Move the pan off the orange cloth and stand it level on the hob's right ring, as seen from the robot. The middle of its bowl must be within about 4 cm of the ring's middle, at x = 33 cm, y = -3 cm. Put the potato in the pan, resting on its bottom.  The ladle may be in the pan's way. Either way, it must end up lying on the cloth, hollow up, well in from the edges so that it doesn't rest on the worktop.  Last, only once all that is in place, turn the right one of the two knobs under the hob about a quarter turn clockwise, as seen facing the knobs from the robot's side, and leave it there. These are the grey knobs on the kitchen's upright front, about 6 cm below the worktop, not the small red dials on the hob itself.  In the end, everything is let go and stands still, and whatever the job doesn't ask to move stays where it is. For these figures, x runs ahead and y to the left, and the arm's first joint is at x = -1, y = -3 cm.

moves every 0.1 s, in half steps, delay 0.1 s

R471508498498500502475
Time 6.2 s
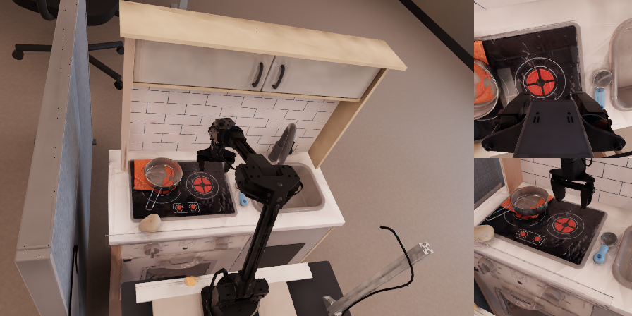C547 R532673393509599507401509494056

R444518495497502505475
R434518495497500505486
R438518494495496503500
R448514494496498503500
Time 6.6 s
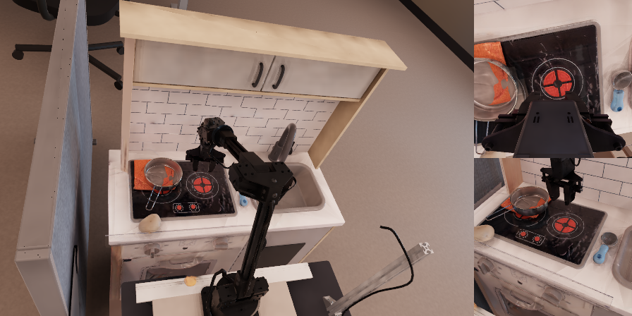C547 R523675393505600505400506495032

R460512492496500503500
R468510492
R474506493496500501500
R484504493
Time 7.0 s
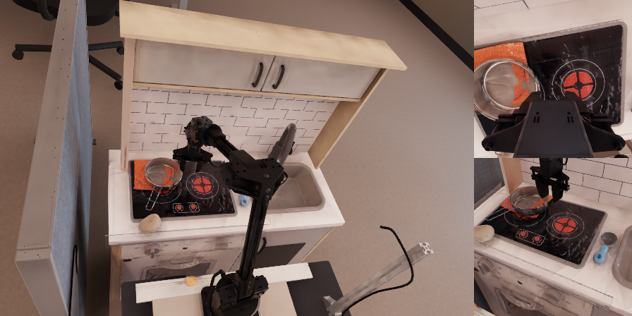C547 R517677392503600504400503495031

R489508496
R491514498498500502500
R489514496
R489514498498500502500
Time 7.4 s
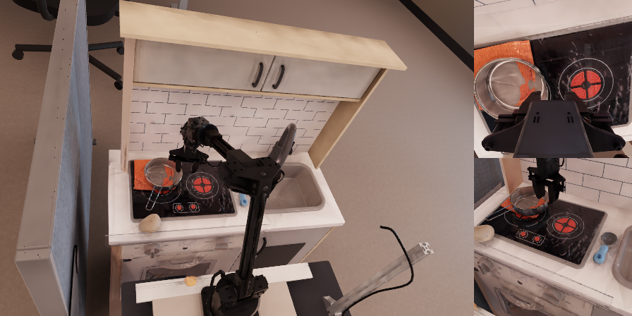C547 R514678392501600501400501495031

R487514498496500503500
R489512498
R496506499
R498502498
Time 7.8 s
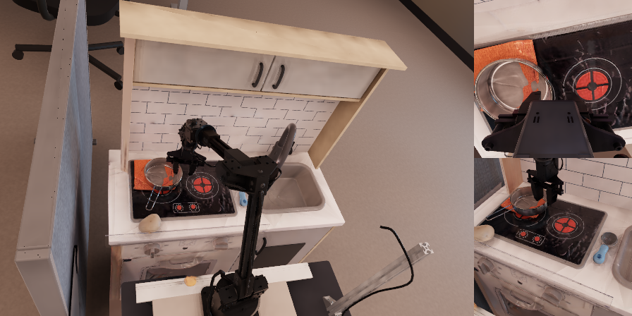C547 R513681392500600499400500496031

hold
hold
R498502498
R496502499
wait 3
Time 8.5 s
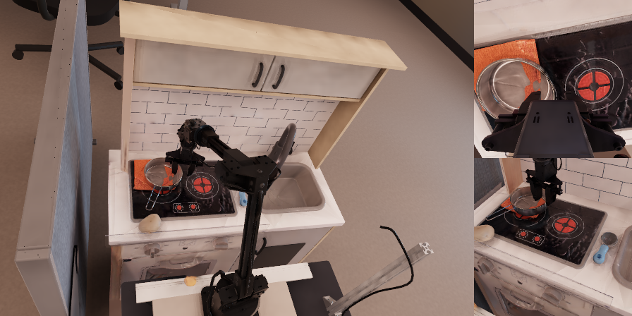C547 R512681391500600499400500495031

hold
R504512497
R504520497
R503522495
R505522495
R505520493
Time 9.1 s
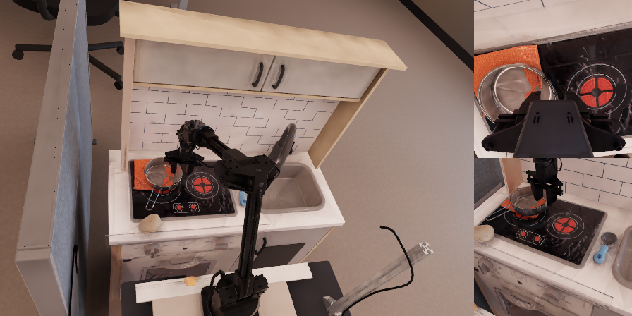C547 R511682393498600502400498495031

R507520495
R505518495
R505518495
R505512495
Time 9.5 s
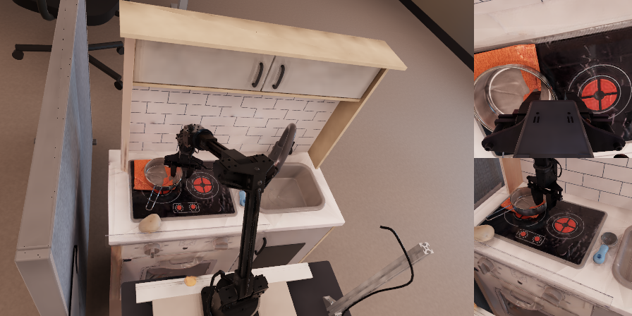C547 R511685392498600502400498495031

R505508497
R505504497
R505504497
R504504497
R503504495
R502502498
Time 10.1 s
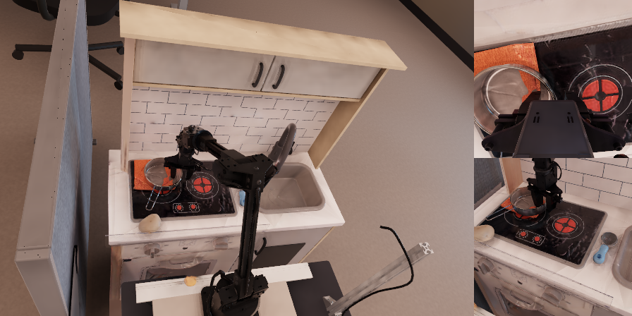C547 R512686392499600502400499495031

hold
hold
hold
R502502500500500500469
R500500500500500500469
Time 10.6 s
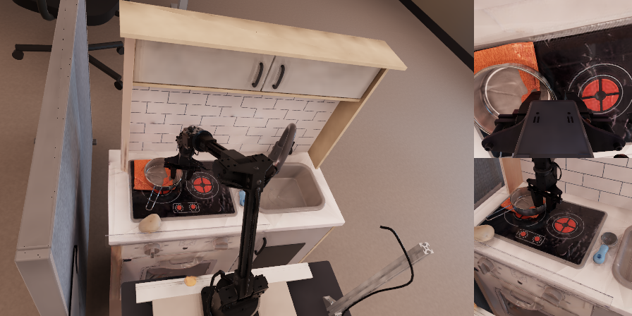C547 R512687392499600501400499495024

R500500500500500500483
R500500500500500500494
R500500500500500500494
R500500500500500500494
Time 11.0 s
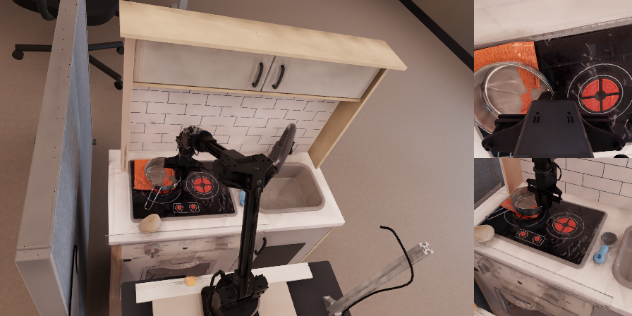C547 R512687392499600501400499494007

R501466504
R502430510
R502446508
R496472511505500503494
R499486506
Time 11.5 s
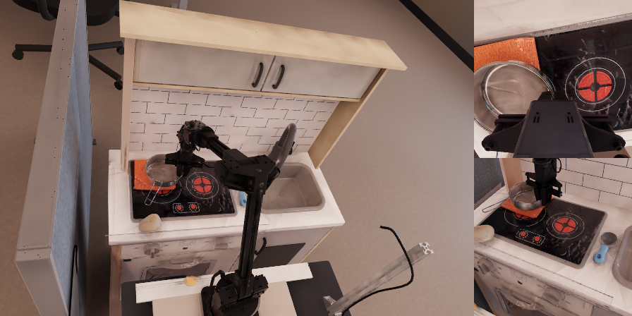C547 R512682391500600498400500495007

R501488504
R499490504
R499490504
R498492502
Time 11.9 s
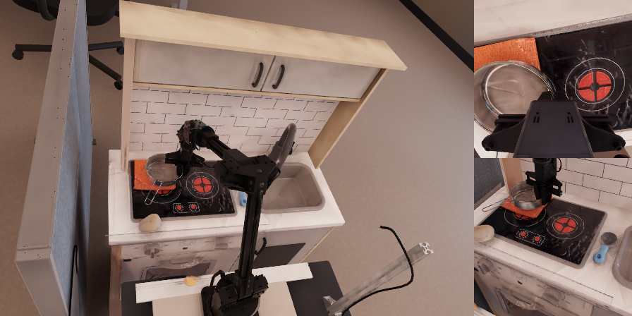C547 R512681391500600499400500495007

R500494500
R500496502
hold
hold
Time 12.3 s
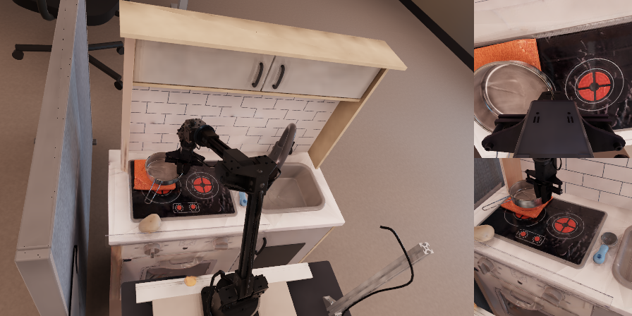C547 R512681391500600499400499494007

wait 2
R528502498
R561504498
R575504499
R584502500500506500494
R580500502
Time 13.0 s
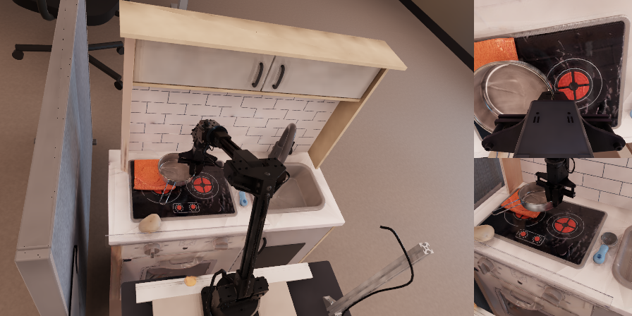C547 R522680392499600499400499492007

R574498503
R566510501
R555518499
R542518496
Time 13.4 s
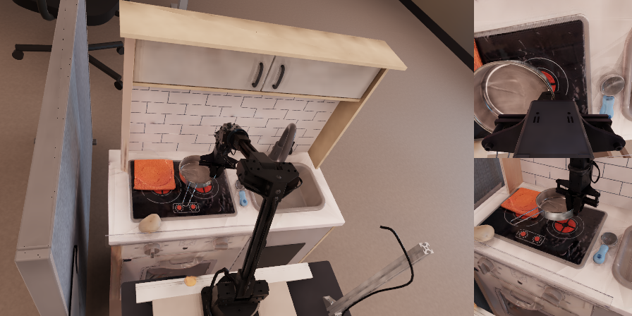C547 R533680393499600500400499493007

R524524497
R512530498
R505530495
R505528493
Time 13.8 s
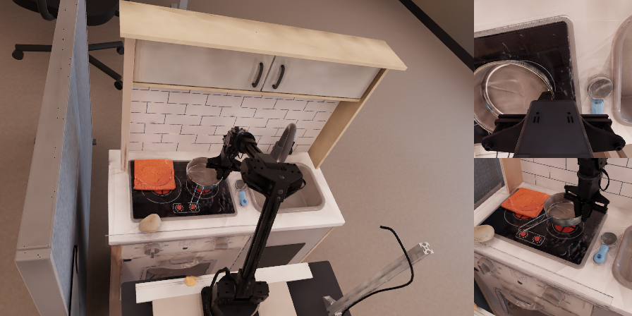C547 R539682393499600502400499494007

R505524495
R505524497
R505526497
R505526495
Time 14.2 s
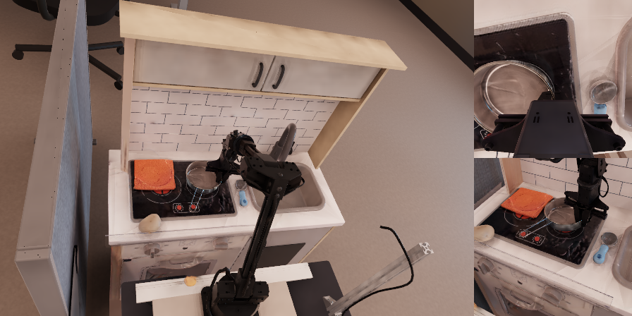C547 R539685393499600502400499494007

R505518493
R503512495
R502508498
R502508498
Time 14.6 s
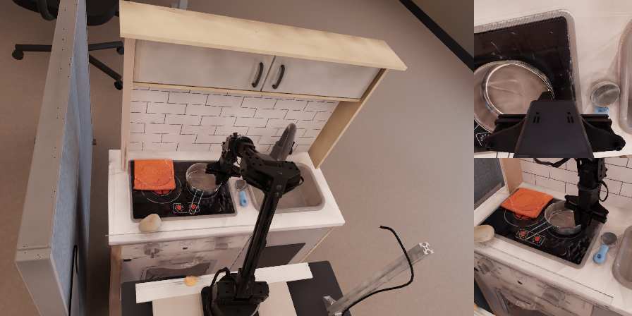C547 R539687393499600501400499494007

R504508497
R504508497
R501506496
R502504498
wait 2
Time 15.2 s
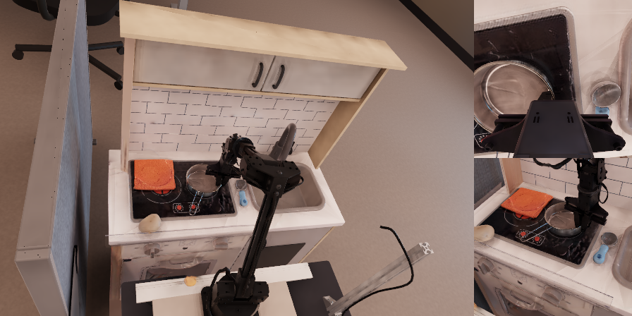C547 R539688393499600501400499494007

hold
R500500500500500500532
R500500500500502500532
R500500500500500500523
R500498500500500500505
R503468504
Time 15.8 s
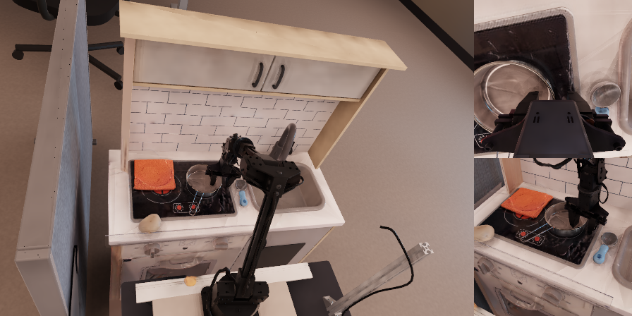C547 R540688393499600501400499494037

R504438507
R519450494502496500500
R531464490506492499500
R524484489
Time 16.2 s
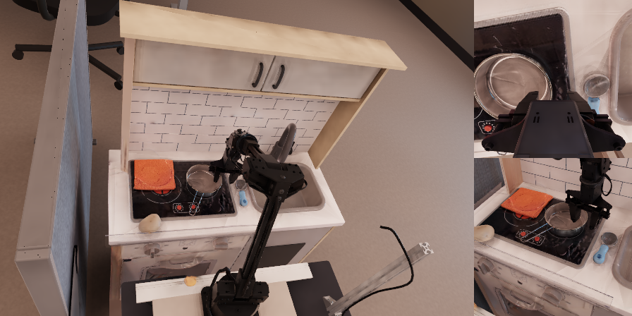C547 R541682392499600501400499492037

R522494489500498500500
R526498489
R526496489500496500500
R523496491
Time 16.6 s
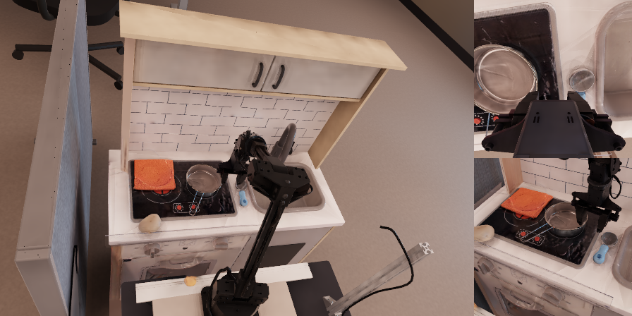C547 R546681390499600500401499489037

R517496493500498500500
R515496495
R515496495500496500500
R515496495
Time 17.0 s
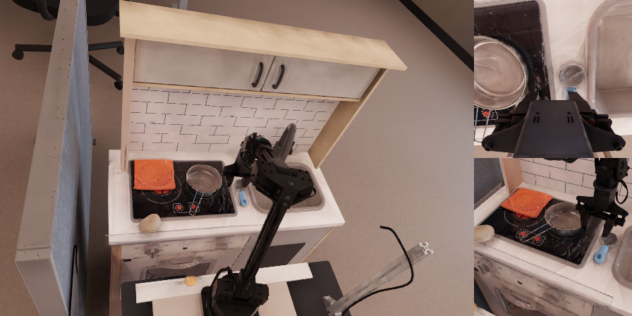C547 R550681389498600500401498487037

R513498495
R507498496
R502496498
R500494500
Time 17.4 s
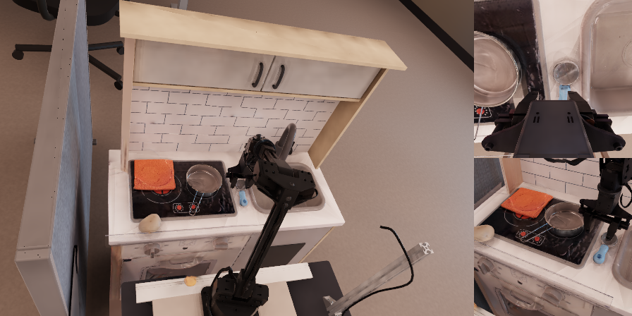C547 R552681388498600499401498487037

R500496500
R500496500
R500496500
R500496500
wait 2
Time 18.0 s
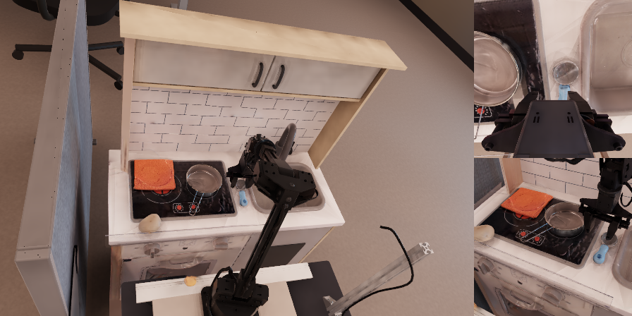C547 R552681388498600500401498486037

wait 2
R513514493500496500500
R522526489500492500500
R522524489
R515526493
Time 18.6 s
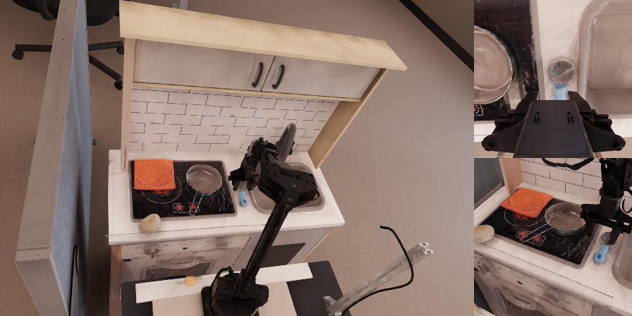C547 R554682388499600502402499482037

R507526496
R503528495
R502524498
R502522498
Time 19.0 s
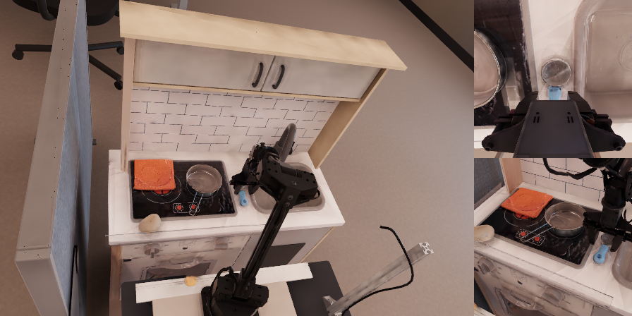C547 R556686387499600503401499483037

R504520497
R503520495
R502520498
R502516498
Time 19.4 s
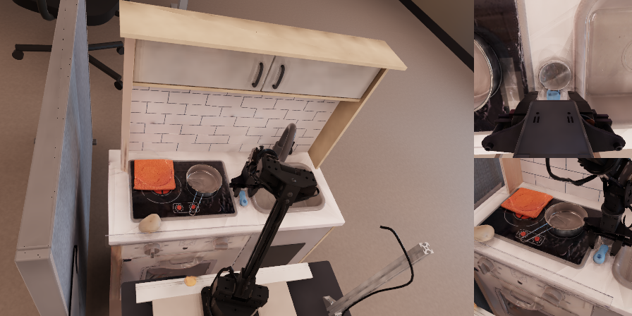C547 R556689387499600503401499483037

R502510498
R500506498
R500506498
R500504498
hold
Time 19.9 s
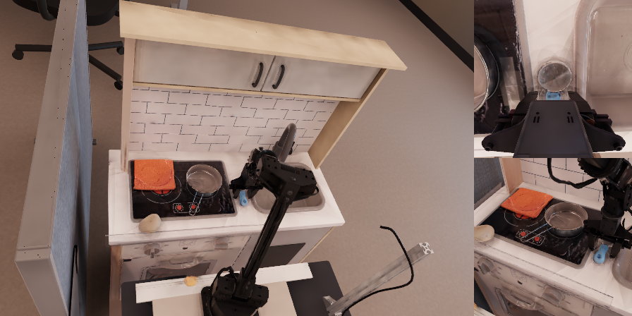C547 R556690387499600502401499483037

hold
hold
R500502500500498500472
R500502500500498500472
R500500500500500500484
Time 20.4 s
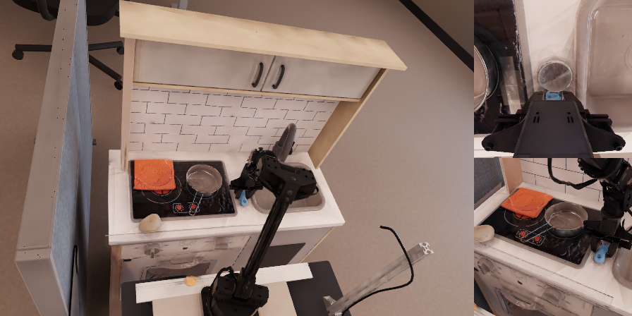C547 R556691387499600502402499483021

R500500500500500500493
R500500500500500500493
R500500500500500500493
R499470504
R496440511
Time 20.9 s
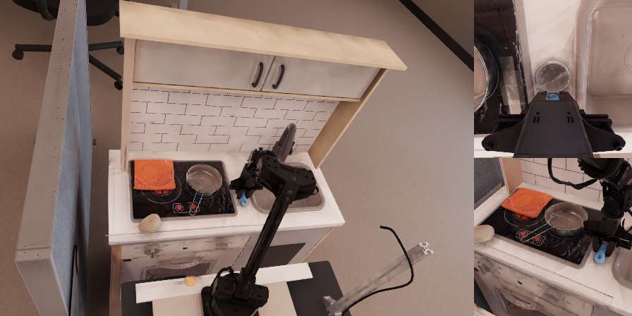C547 R556691387499600501402499482017

R498432509
R498430511
R499456506
R499478506
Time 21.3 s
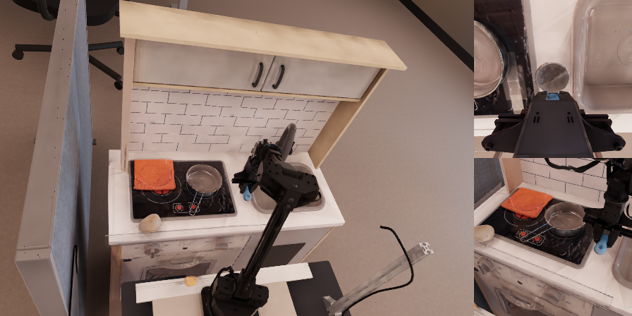C547 R556682386498600499402498483017

R499490504
R496490503
R498490502
R499490504
R499494504
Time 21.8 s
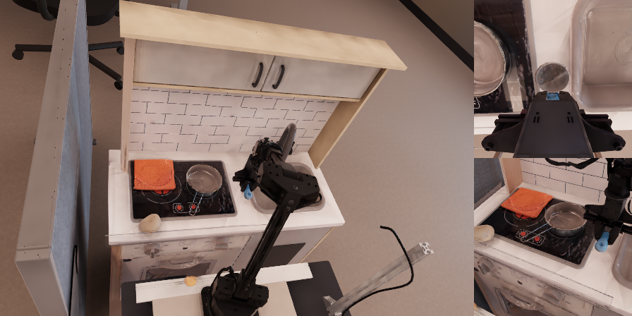C547 R556681386498600499402498483017

R498496502
hold
hold
hold
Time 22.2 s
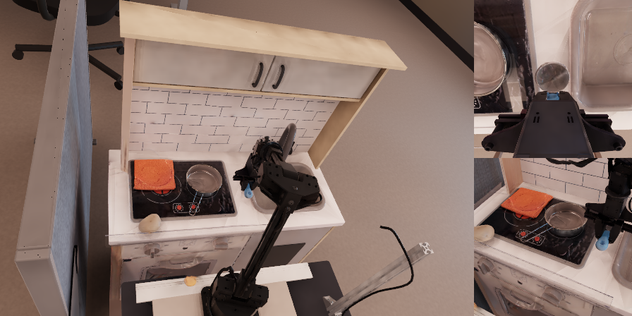C547 R556680387498600500402498483017

hold
R472500502500492500490
R439500502500482500490
R423500503500478500490
R445502501500484500490
R445504501500484500490
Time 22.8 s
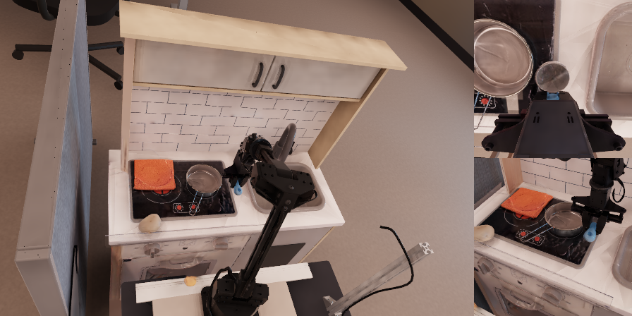C547 R547680387499600500404499473017

R433504503500482500490
R425504503500480500490
R419502504498476500490
R419502502498476500490
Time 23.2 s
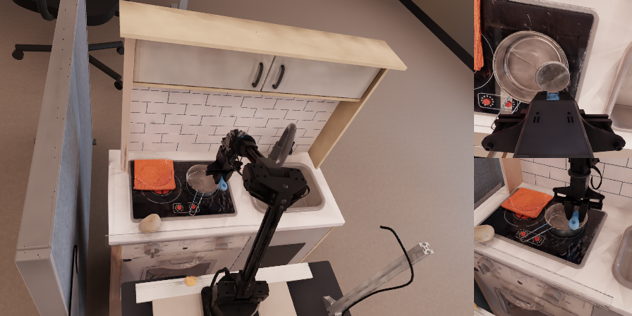C547 R537679388499600502407499464017

R421504502498478500490
R420504500498478498490
R421504502498478498490
R422506499496478501490
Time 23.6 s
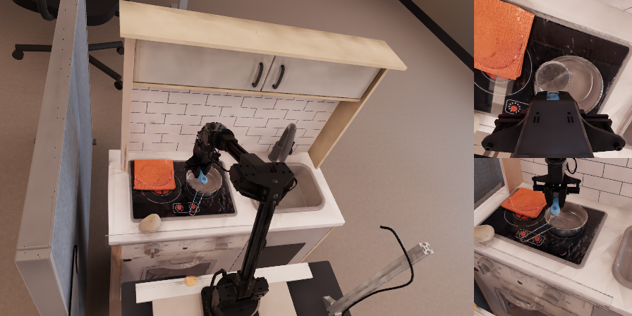C547 R521677390499600502414500448017

R422508499498478500490
R422510499498478498490
R420510500498478498490
R430520498498480498490
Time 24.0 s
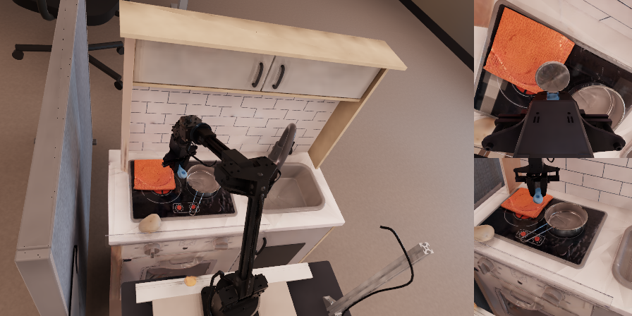C547 R506677391499600502423500436017

R440528498498482498490
R456526496496486499490
R476530495496494499490
R489534494
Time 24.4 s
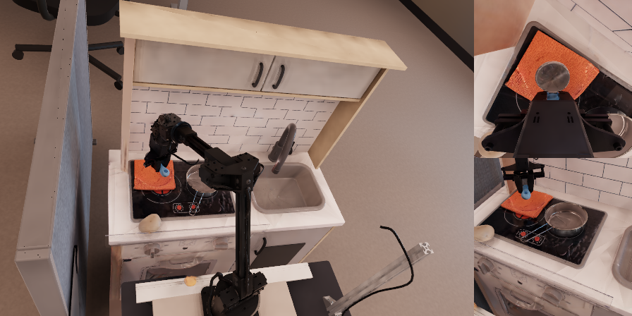C547 R496680391499600501429500430017

R495532497
R497530495
R497526495500498500490
R497526495
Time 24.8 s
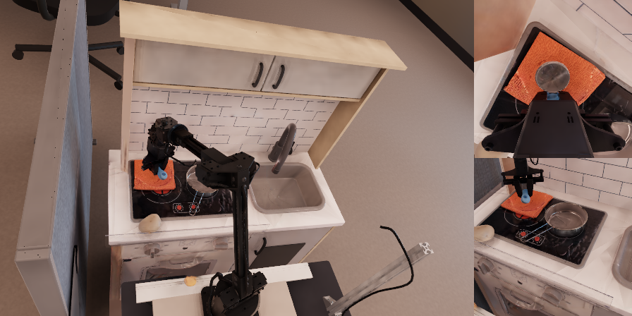C547 R495683392499600501430500429017

R495526495
R497528495
R498524492
R500518492
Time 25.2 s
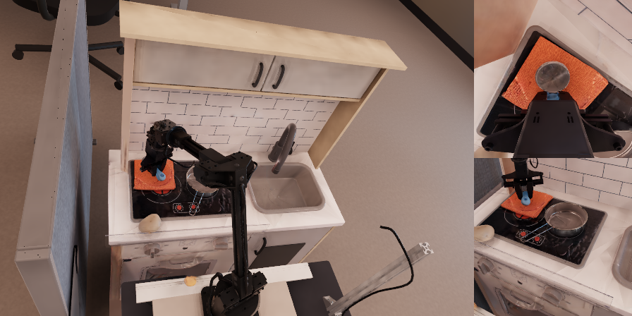C547 R495686392499600502430500429017

R499514494
R499514494
R499512496
R499510494
R499512494
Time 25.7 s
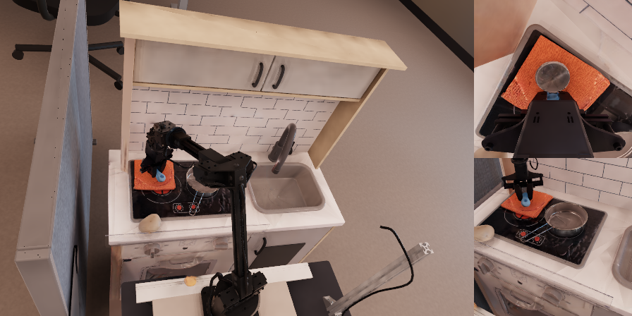C547 R495687392499600501430500429017

R499510496
R500504498
hold
hold
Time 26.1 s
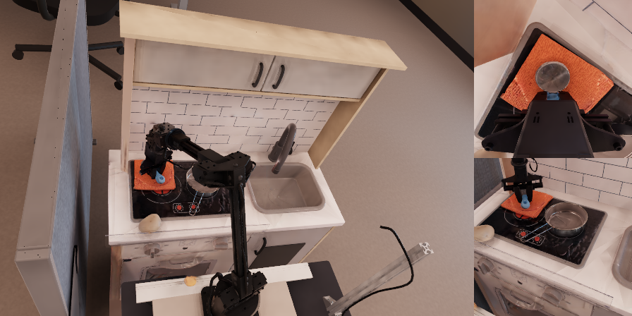C547 R495688391499600501430500428017

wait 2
R500500500500498500540
R500498500500498500540
R500498500500500500529
R500498500500500500509
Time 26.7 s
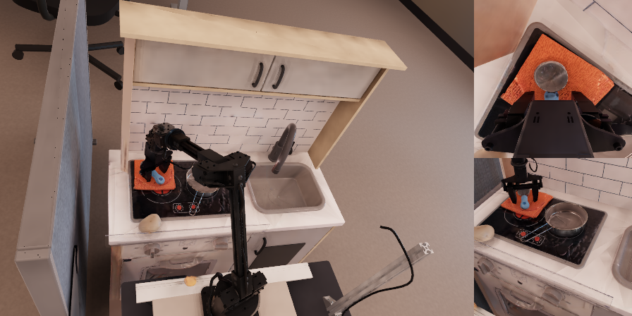C547 R495688391499600501430500428051

R498464498500502500500
R498432498500506500500
R500444478500518500500
R502464459502528502500
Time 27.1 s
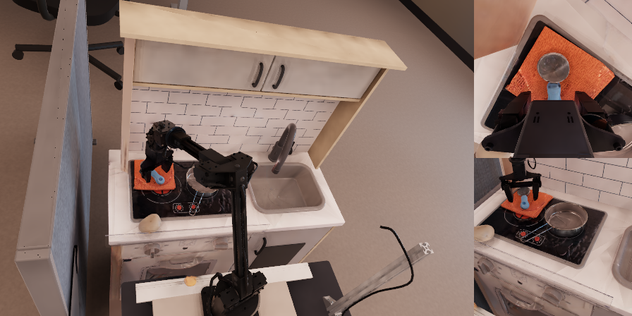C547 R495684389500600499428499431055

R500478451503532504500
R503488442500534500500
R501490445502534500500
R501490445502532502500
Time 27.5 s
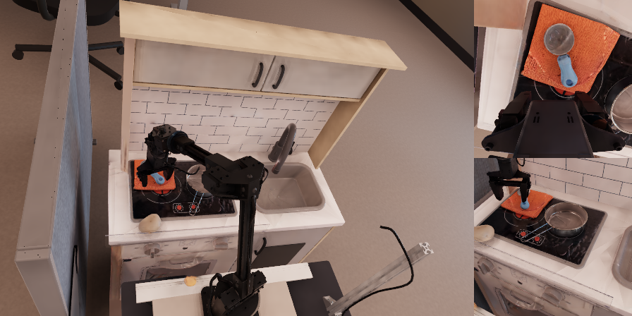C547 R496680379500600499412500452055

R501492445502532502500
R502492447502534502500
R500496451500530502500
R500498457500524502500
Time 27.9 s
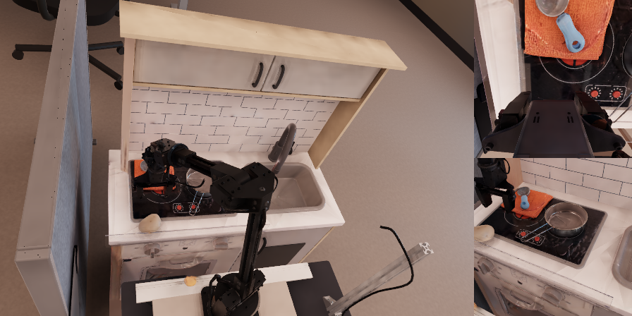C547 R496680368500600499403500476055

R499498465502520502500
R498496480502510502500
R499498486502508502500
R501500485500512502500
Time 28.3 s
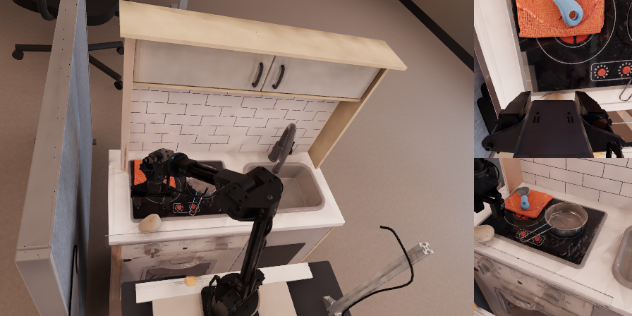C547 R496680362500600500401500489055

R501500484500510500500
R499500484500510500500
R499500486500510502500
R499500486502508502500
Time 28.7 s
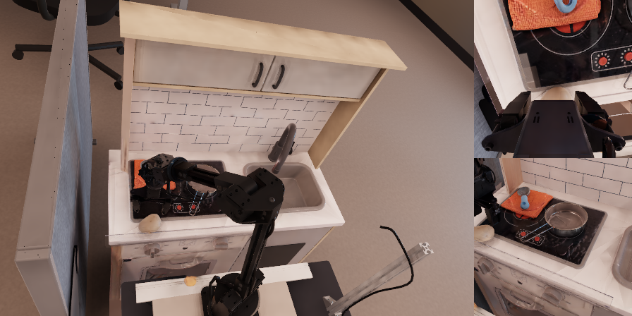C547 R497681359500600499400500496055

R499500486502508502500
R500498490
R500496498
R498496500
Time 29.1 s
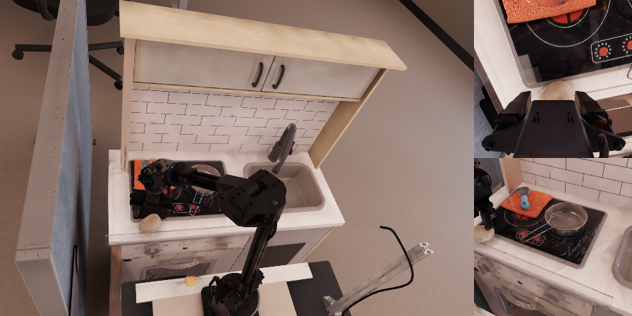C547 R497682357500600500400500501055

hold
R498496500
R498496500
hold
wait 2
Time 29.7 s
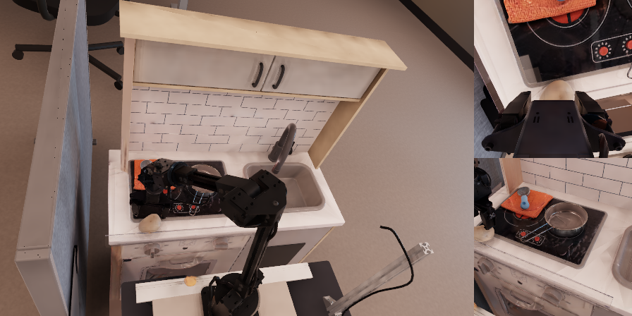C547 R497681357499600500400499501055

hold
R504512491500510500500
R509522482500516500500
R511520482498510498500
R504518491
R501520496
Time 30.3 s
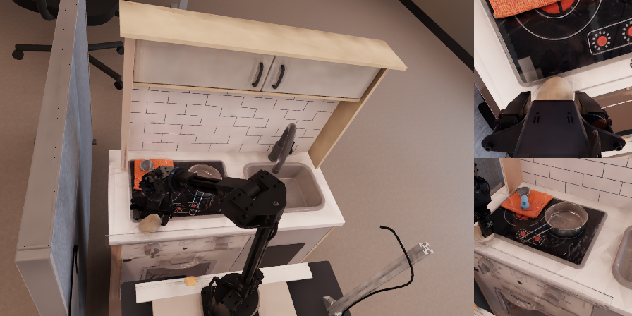C547 R498684355499600500400499509055

R503522495
R505522495
R503522493498502498500
R503520493
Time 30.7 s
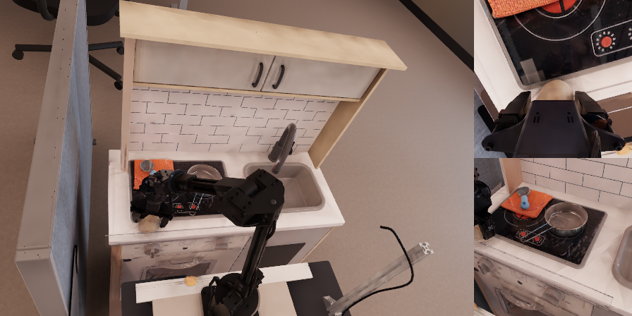C547 R497687355497600502400497509055

R503520495
R503518495
R505512495
R504508497
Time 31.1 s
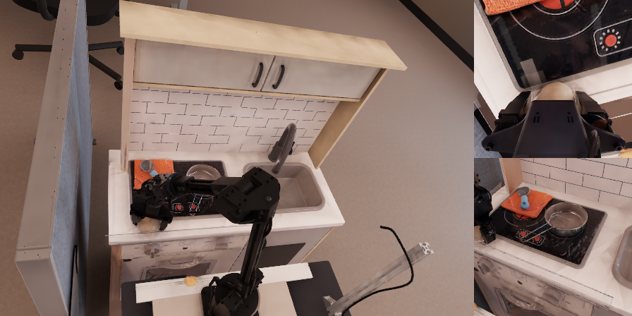C547 R497689354497600502400497509055

R504506497
R503504495
R502504498
R504506497
R502504498
hold
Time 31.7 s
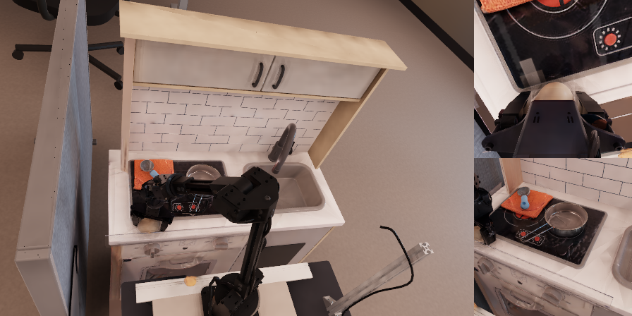C547 R498690354498600501400498509055

hold
hold
R500500500500502500481
R500500500500502500481
R500500500500500500488
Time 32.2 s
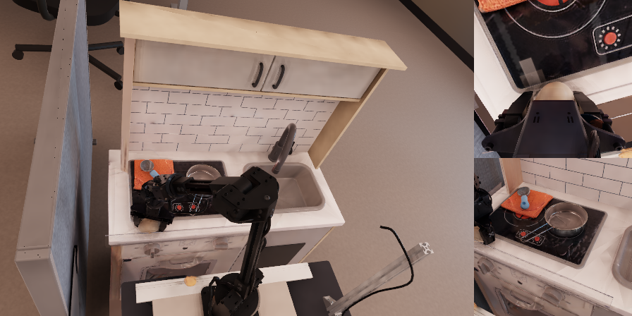C547 R498690354498600501401498510049

R500500500500500500490
R500500500500500500490
R500500500500500500490
R499456506
R498414511
R496432511
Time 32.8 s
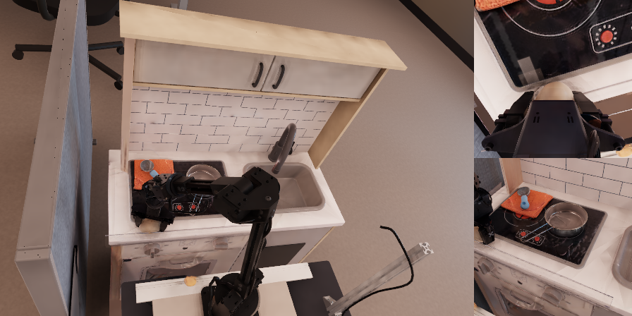C547 R499687353501600499401501510047

R494470509
R499490504
R499494504
R499494504
R499494504
R498496502
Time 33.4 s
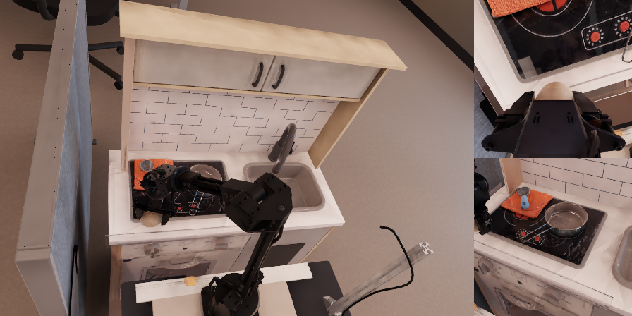C547 R499682354500600500401500511047

R498496502
hold
hold
R519500523500496500490
R538502547500494500490
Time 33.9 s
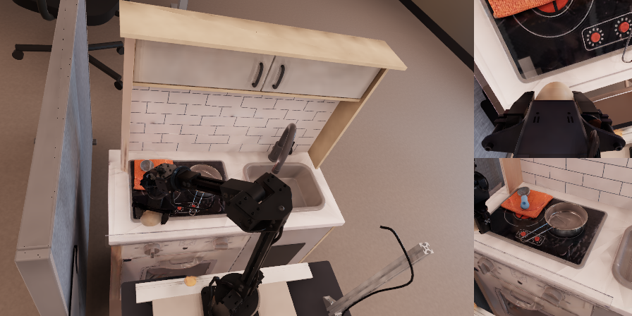C547 R498681354499600500400499509047

R546502554
R550502557500502498490
R551502559500498498490
R550502555500498498490
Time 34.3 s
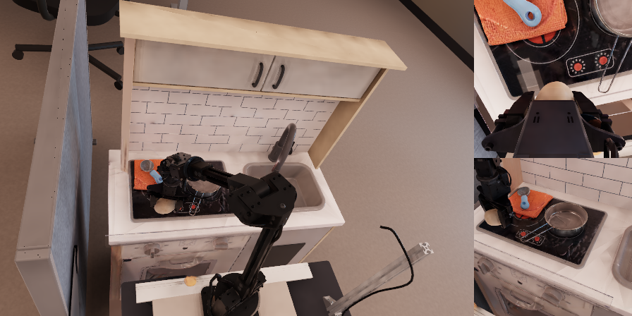C547 R506680364498600501400498503047

R550500557498500498490
R553500559498498498490
R550502557500498498490
R550504555500498498490
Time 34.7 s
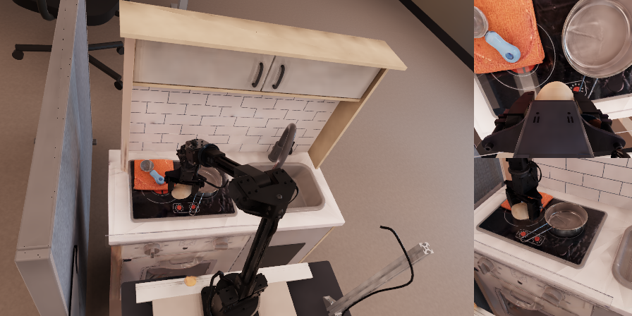C547 R513679374498600501400498499047

R552506557498498498490
R551506553498498498490
R546514548
R538520539498500498490
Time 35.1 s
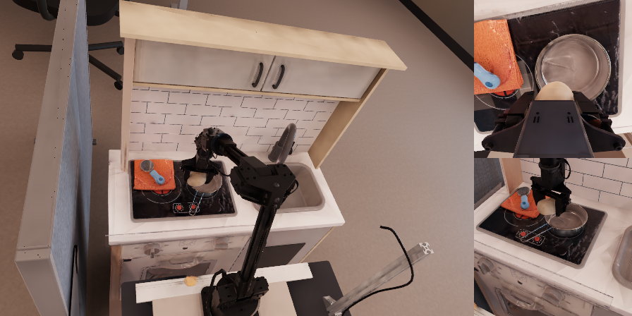C547 R522679386498600501400498495047

R530520527
R519526513
R511528504500500500490
R506528501
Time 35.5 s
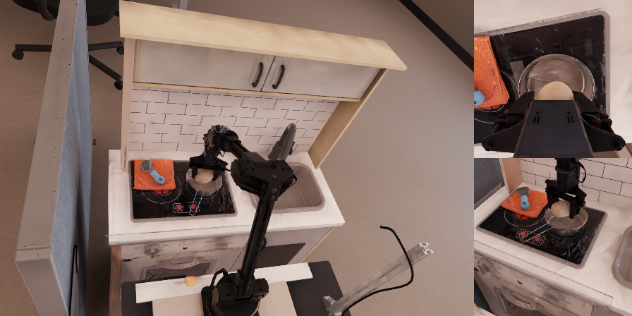C547 R527681391499600500400499495047

R506526499
R506524501
R506524501
R508522498
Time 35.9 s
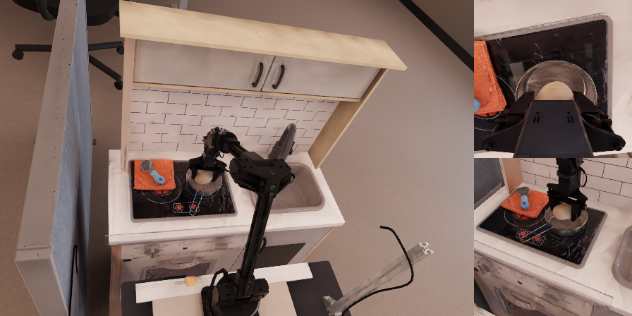C547 R527685393498600502400499494047

R505522497
R505520497
R505514497
R505510495
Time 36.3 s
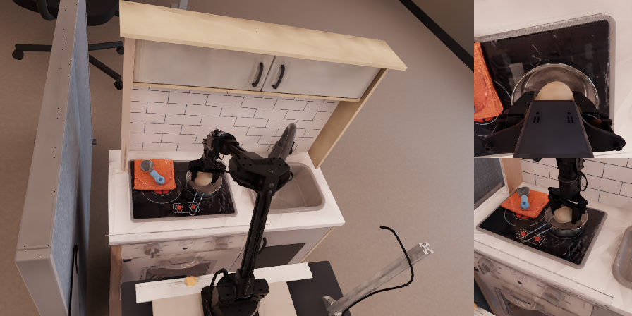C547 R527687393498600502400499494047

R505510495
R504508497
R504508497
R504506497
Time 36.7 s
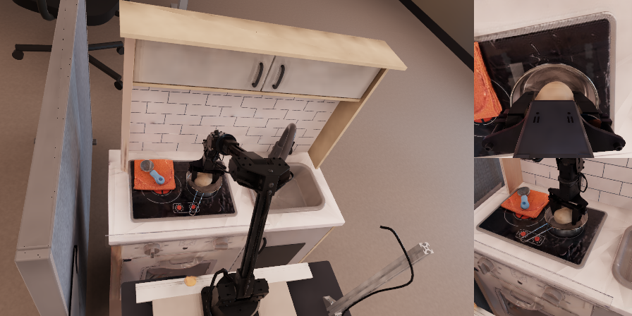C547 R528687393498600502400499494047

R502506498
hold
hold
hold
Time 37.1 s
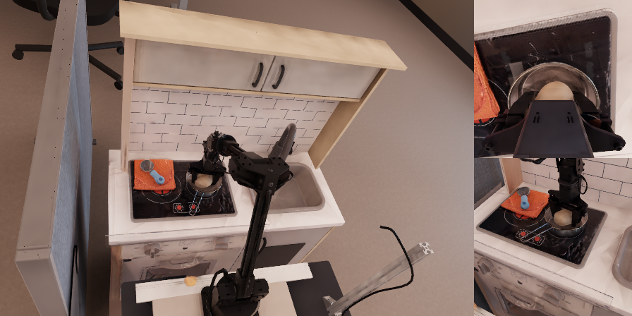C547 R528688392499600501400499495047

hold
R500498500500498500514
R500498500500500500510
R500498500500500500507
hold
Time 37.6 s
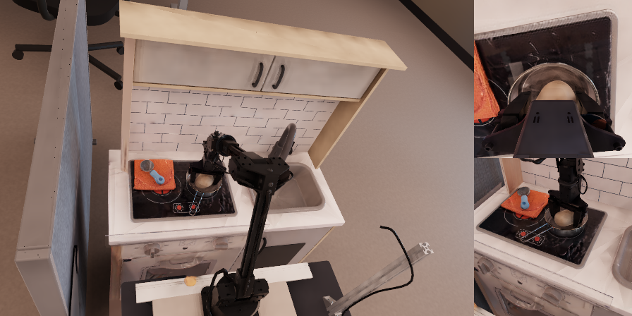C547 R528688392499600501400499494055

R502462498
R501424494
R507420472506496501500
R513430451513494502500
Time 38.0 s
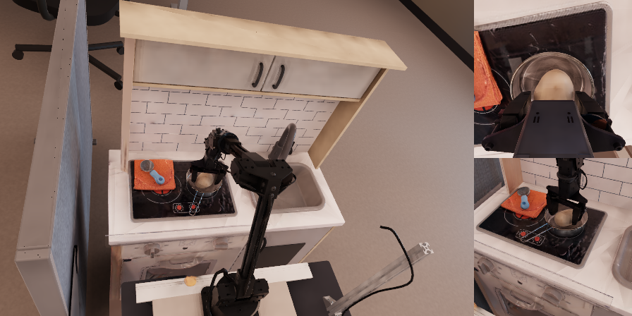C547 R528682390499600499400499494055

R516450438513492502500
R517470431512490500500
R515478442514492499500
R516486440515490501500
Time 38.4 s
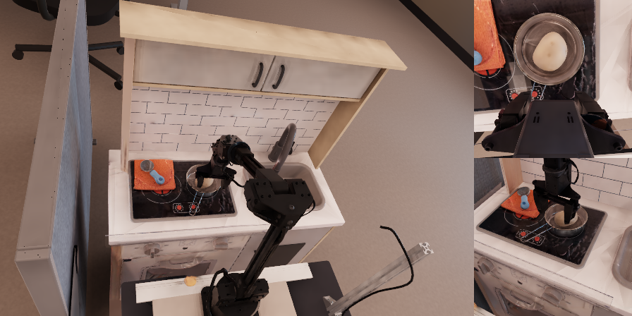C547 R531674378498600506401499489055

R518492435516488501500
R517494431516490501500
R518502435518490500500
R518508435518490500500
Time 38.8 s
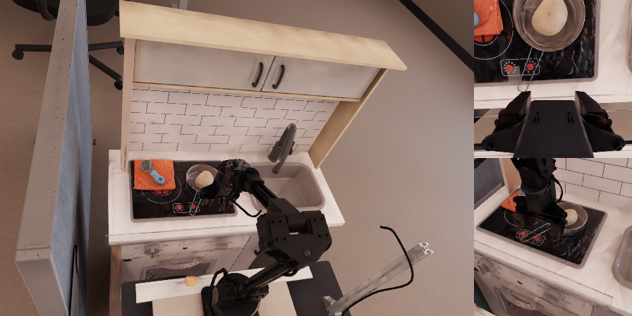C547 R534674365496599515402499482055

R516512438516490501500
R513522444518492500500
R514534446519492502500
R511530455513492502500
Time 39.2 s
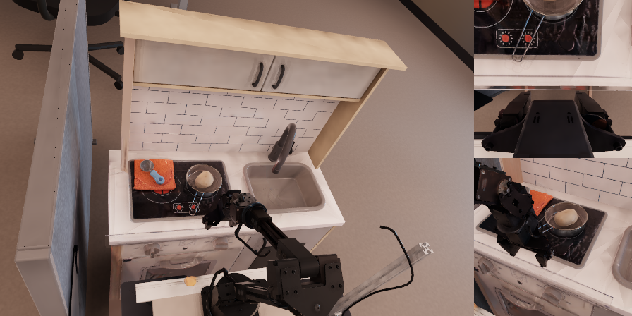C547 R538678353494596527403501475055

R507540472513498502500
R503556483515498503500
R502548481506496501500
R506556480496502501500
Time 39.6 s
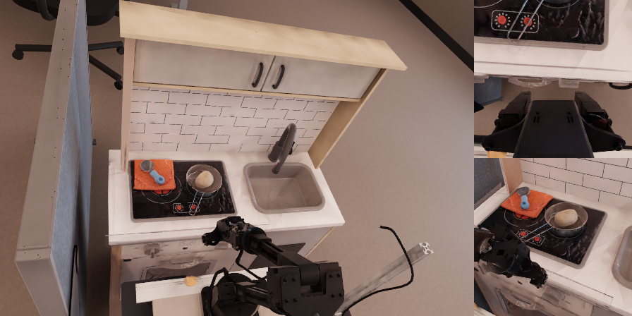C547 R539686348492592538404503472055

R504566489501508504500
R504552481494506501500
R508542478492504491500
R511538492505504485500
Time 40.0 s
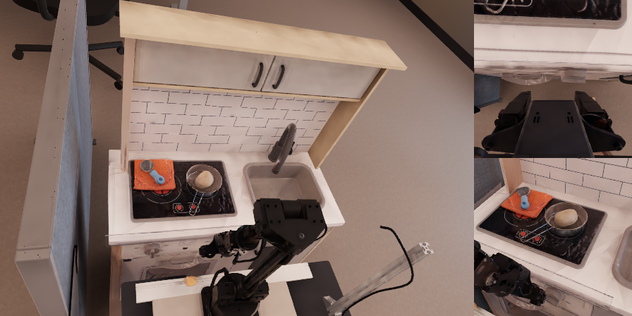C547 R540696346492591539403502475055

R511538492505500475500
R510532490502494467500
R505522497505492464500
R503516504509492464500
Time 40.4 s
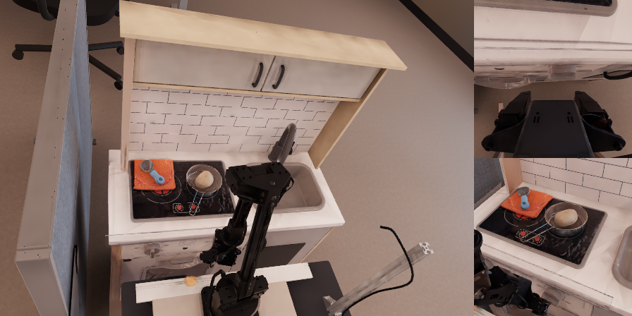C547 R544703346512588547404522484055

R500514510509488462500
R498516521509488464500
R497520527512490467500
R499520527510492469500
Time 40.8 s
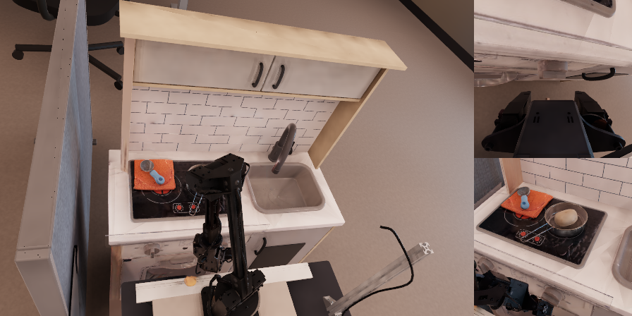C547 R546705348533578552414548483055

R498518521505494476500
R498514519505496485500
R499510516506496489500
R501510514504498489500
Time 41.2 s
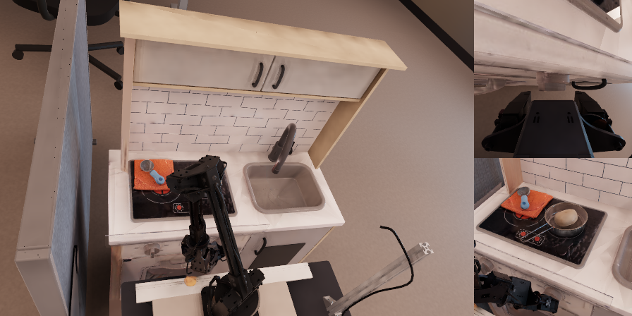C547 R547708352543570557423562483055

R503510514504498489500
R501508516504498491500
R501510516504498489500
R501508514505500493500
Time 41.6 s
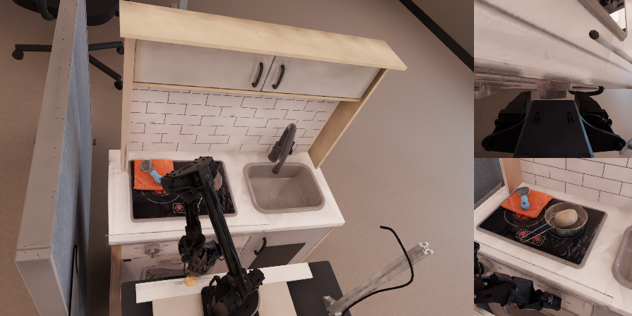C547 R548709354546566559428567482055

R499506506
R499502504
R497500505
R497500505
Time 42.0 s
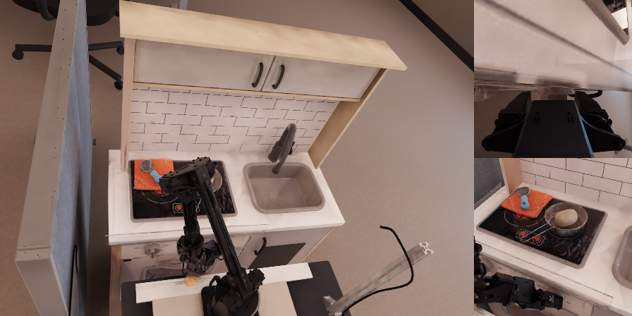C547 R548710355548563560430570483055

R497502505
hold
hold
hold
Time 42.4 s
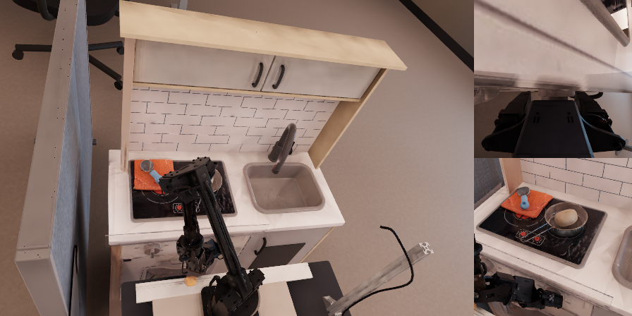C547 R548710355548563561430570483055

hold
R500500500500500500470
R500500500500500500470
R498502500498500500483
R498502498498498500486
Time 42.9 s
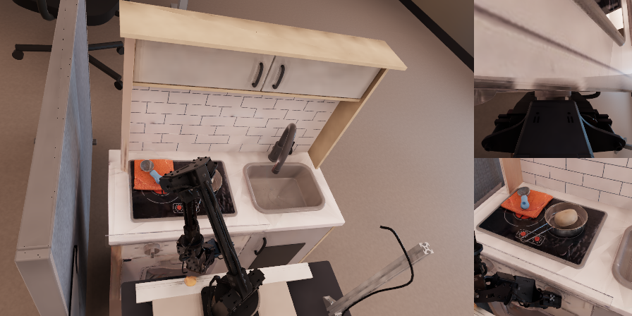C547 R548710356550562561431571485041

R498500498500498500486
R498500500500500500486
R499500496495500515490
R499500494492500532490
R501500494489500539490
R503500493487504539490
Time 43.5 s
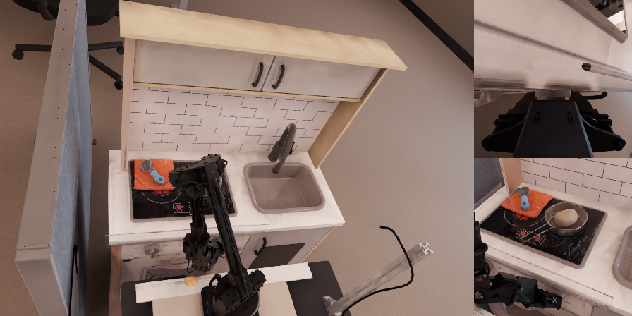C547 R548710356540569560422560483041

R503500493489504537490
R505500493489504537490
R505498495489504539490
R505498495487506539490
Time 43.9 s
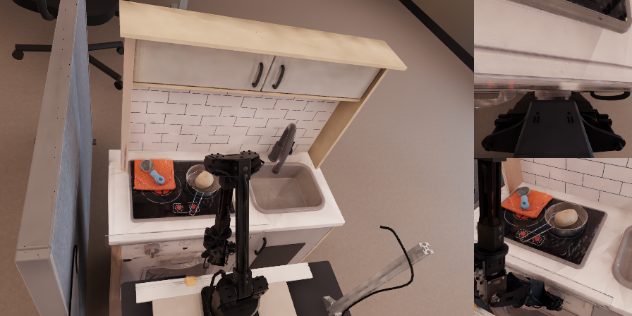C547 R547710355519581555408535480041

R506498501489506537490
R505498507489504537490
R507498505489504537490
R509498502491504536490
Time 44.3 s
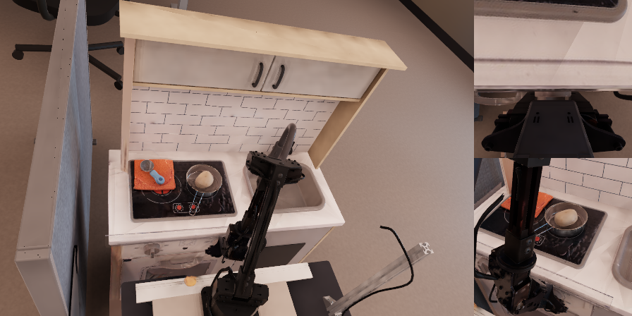C547 R546711355494588548403505478041

R508502498493504536490
R507504496493504534490
R508502500493504534490
R506500501491504536490
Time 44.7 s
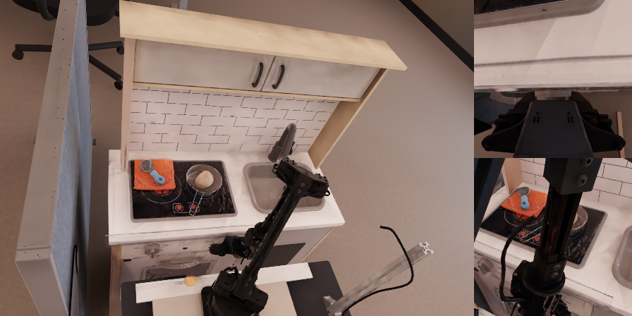C547 R546711355469585543405476479041

R507500503491504535490
R507498503493504534490
R505498503493502536490
R504502501491502536490
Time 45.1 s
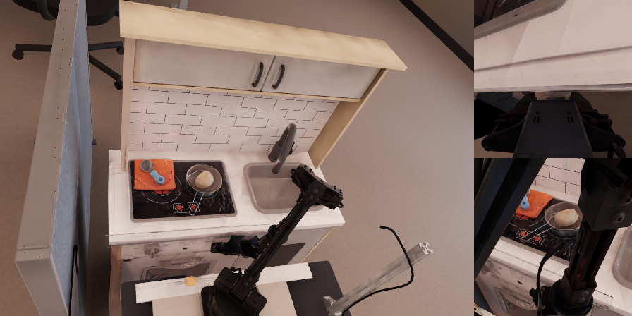C547 R545710355447577536415451481041

R504502501493502536490
R504502501493502536490
R504502501496502519490
R506504501
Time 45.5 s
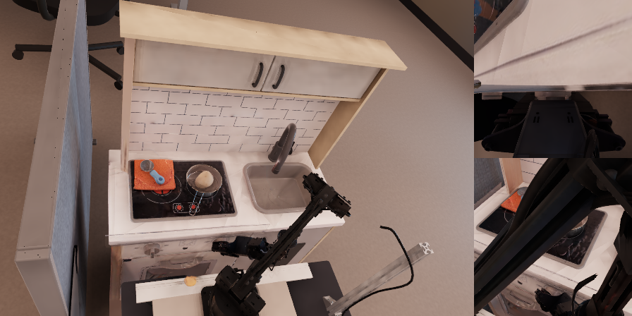C547 R544710355429563532431430485041

R505502503
R505500503
R505502503
R505502503
hold
R505500503
hold
R502500502500500500516
R502500502500500500516
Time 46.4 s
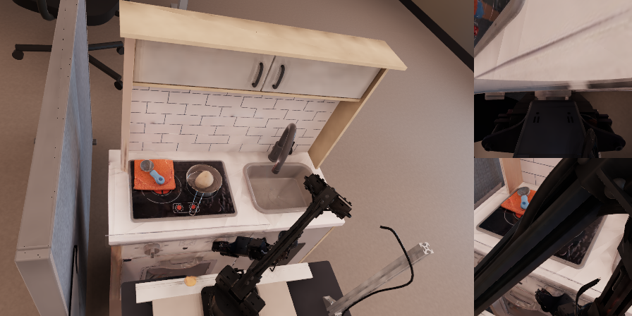C547 R544710355428561532432428485043

R502498502500502500511
R493496495
R501496484491490498500
R511496475485484495500
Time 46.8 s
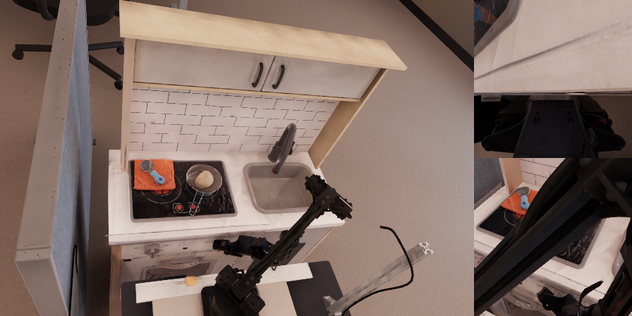C547 R546710355428562532431429484055

R518498478486486493500
R515498493495494495500
R511498496495496495500
R512498489493494495500
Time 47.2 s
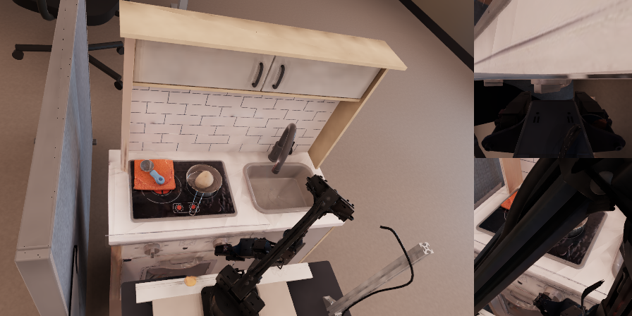C547 R547710351427565521432429484055

R514498489495492493500
R515498491493492493500
R513498491493492493500
R511498494495494495500
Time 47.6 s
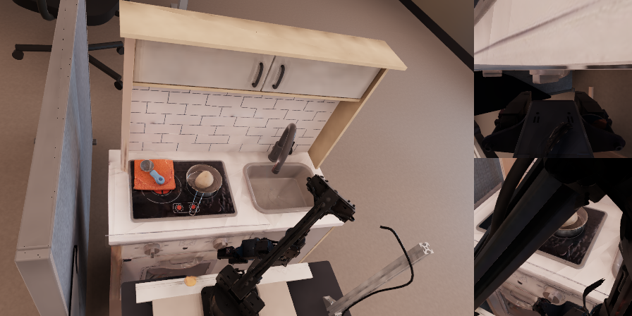C547 R549709349428568513431429484055

R507498496
R504500501
hold
hold
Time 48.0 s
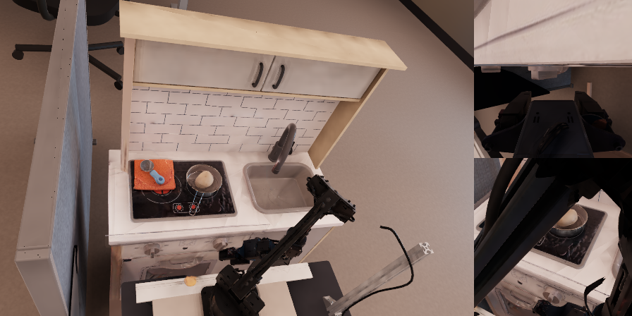C547 R550709348428569510430430484055

hold
hold
hold
hold
hold
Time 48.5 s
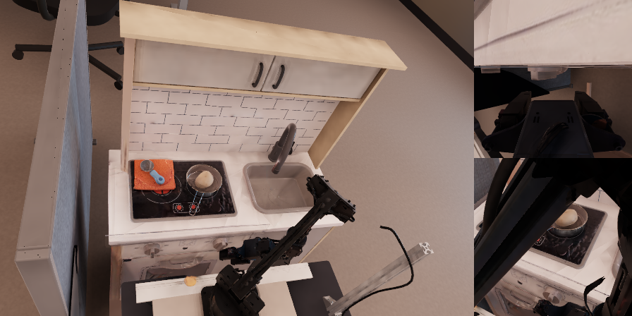C547 R550709348429569510430430484055

hold
hold
hold
hold
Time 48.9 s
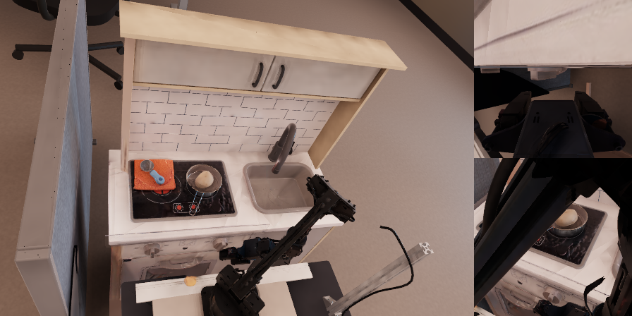C547 R550709348429569510430430484055

hold
hold
hold
hold
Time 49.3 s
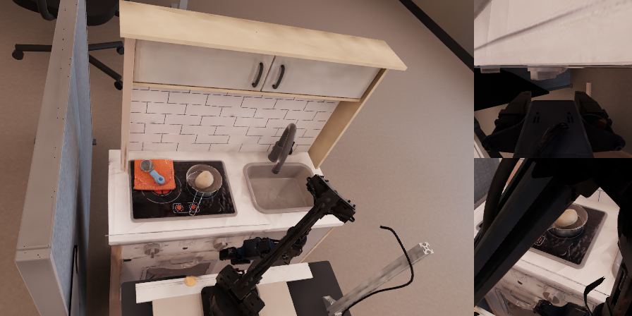C547 R550709348429569510430430484055

done
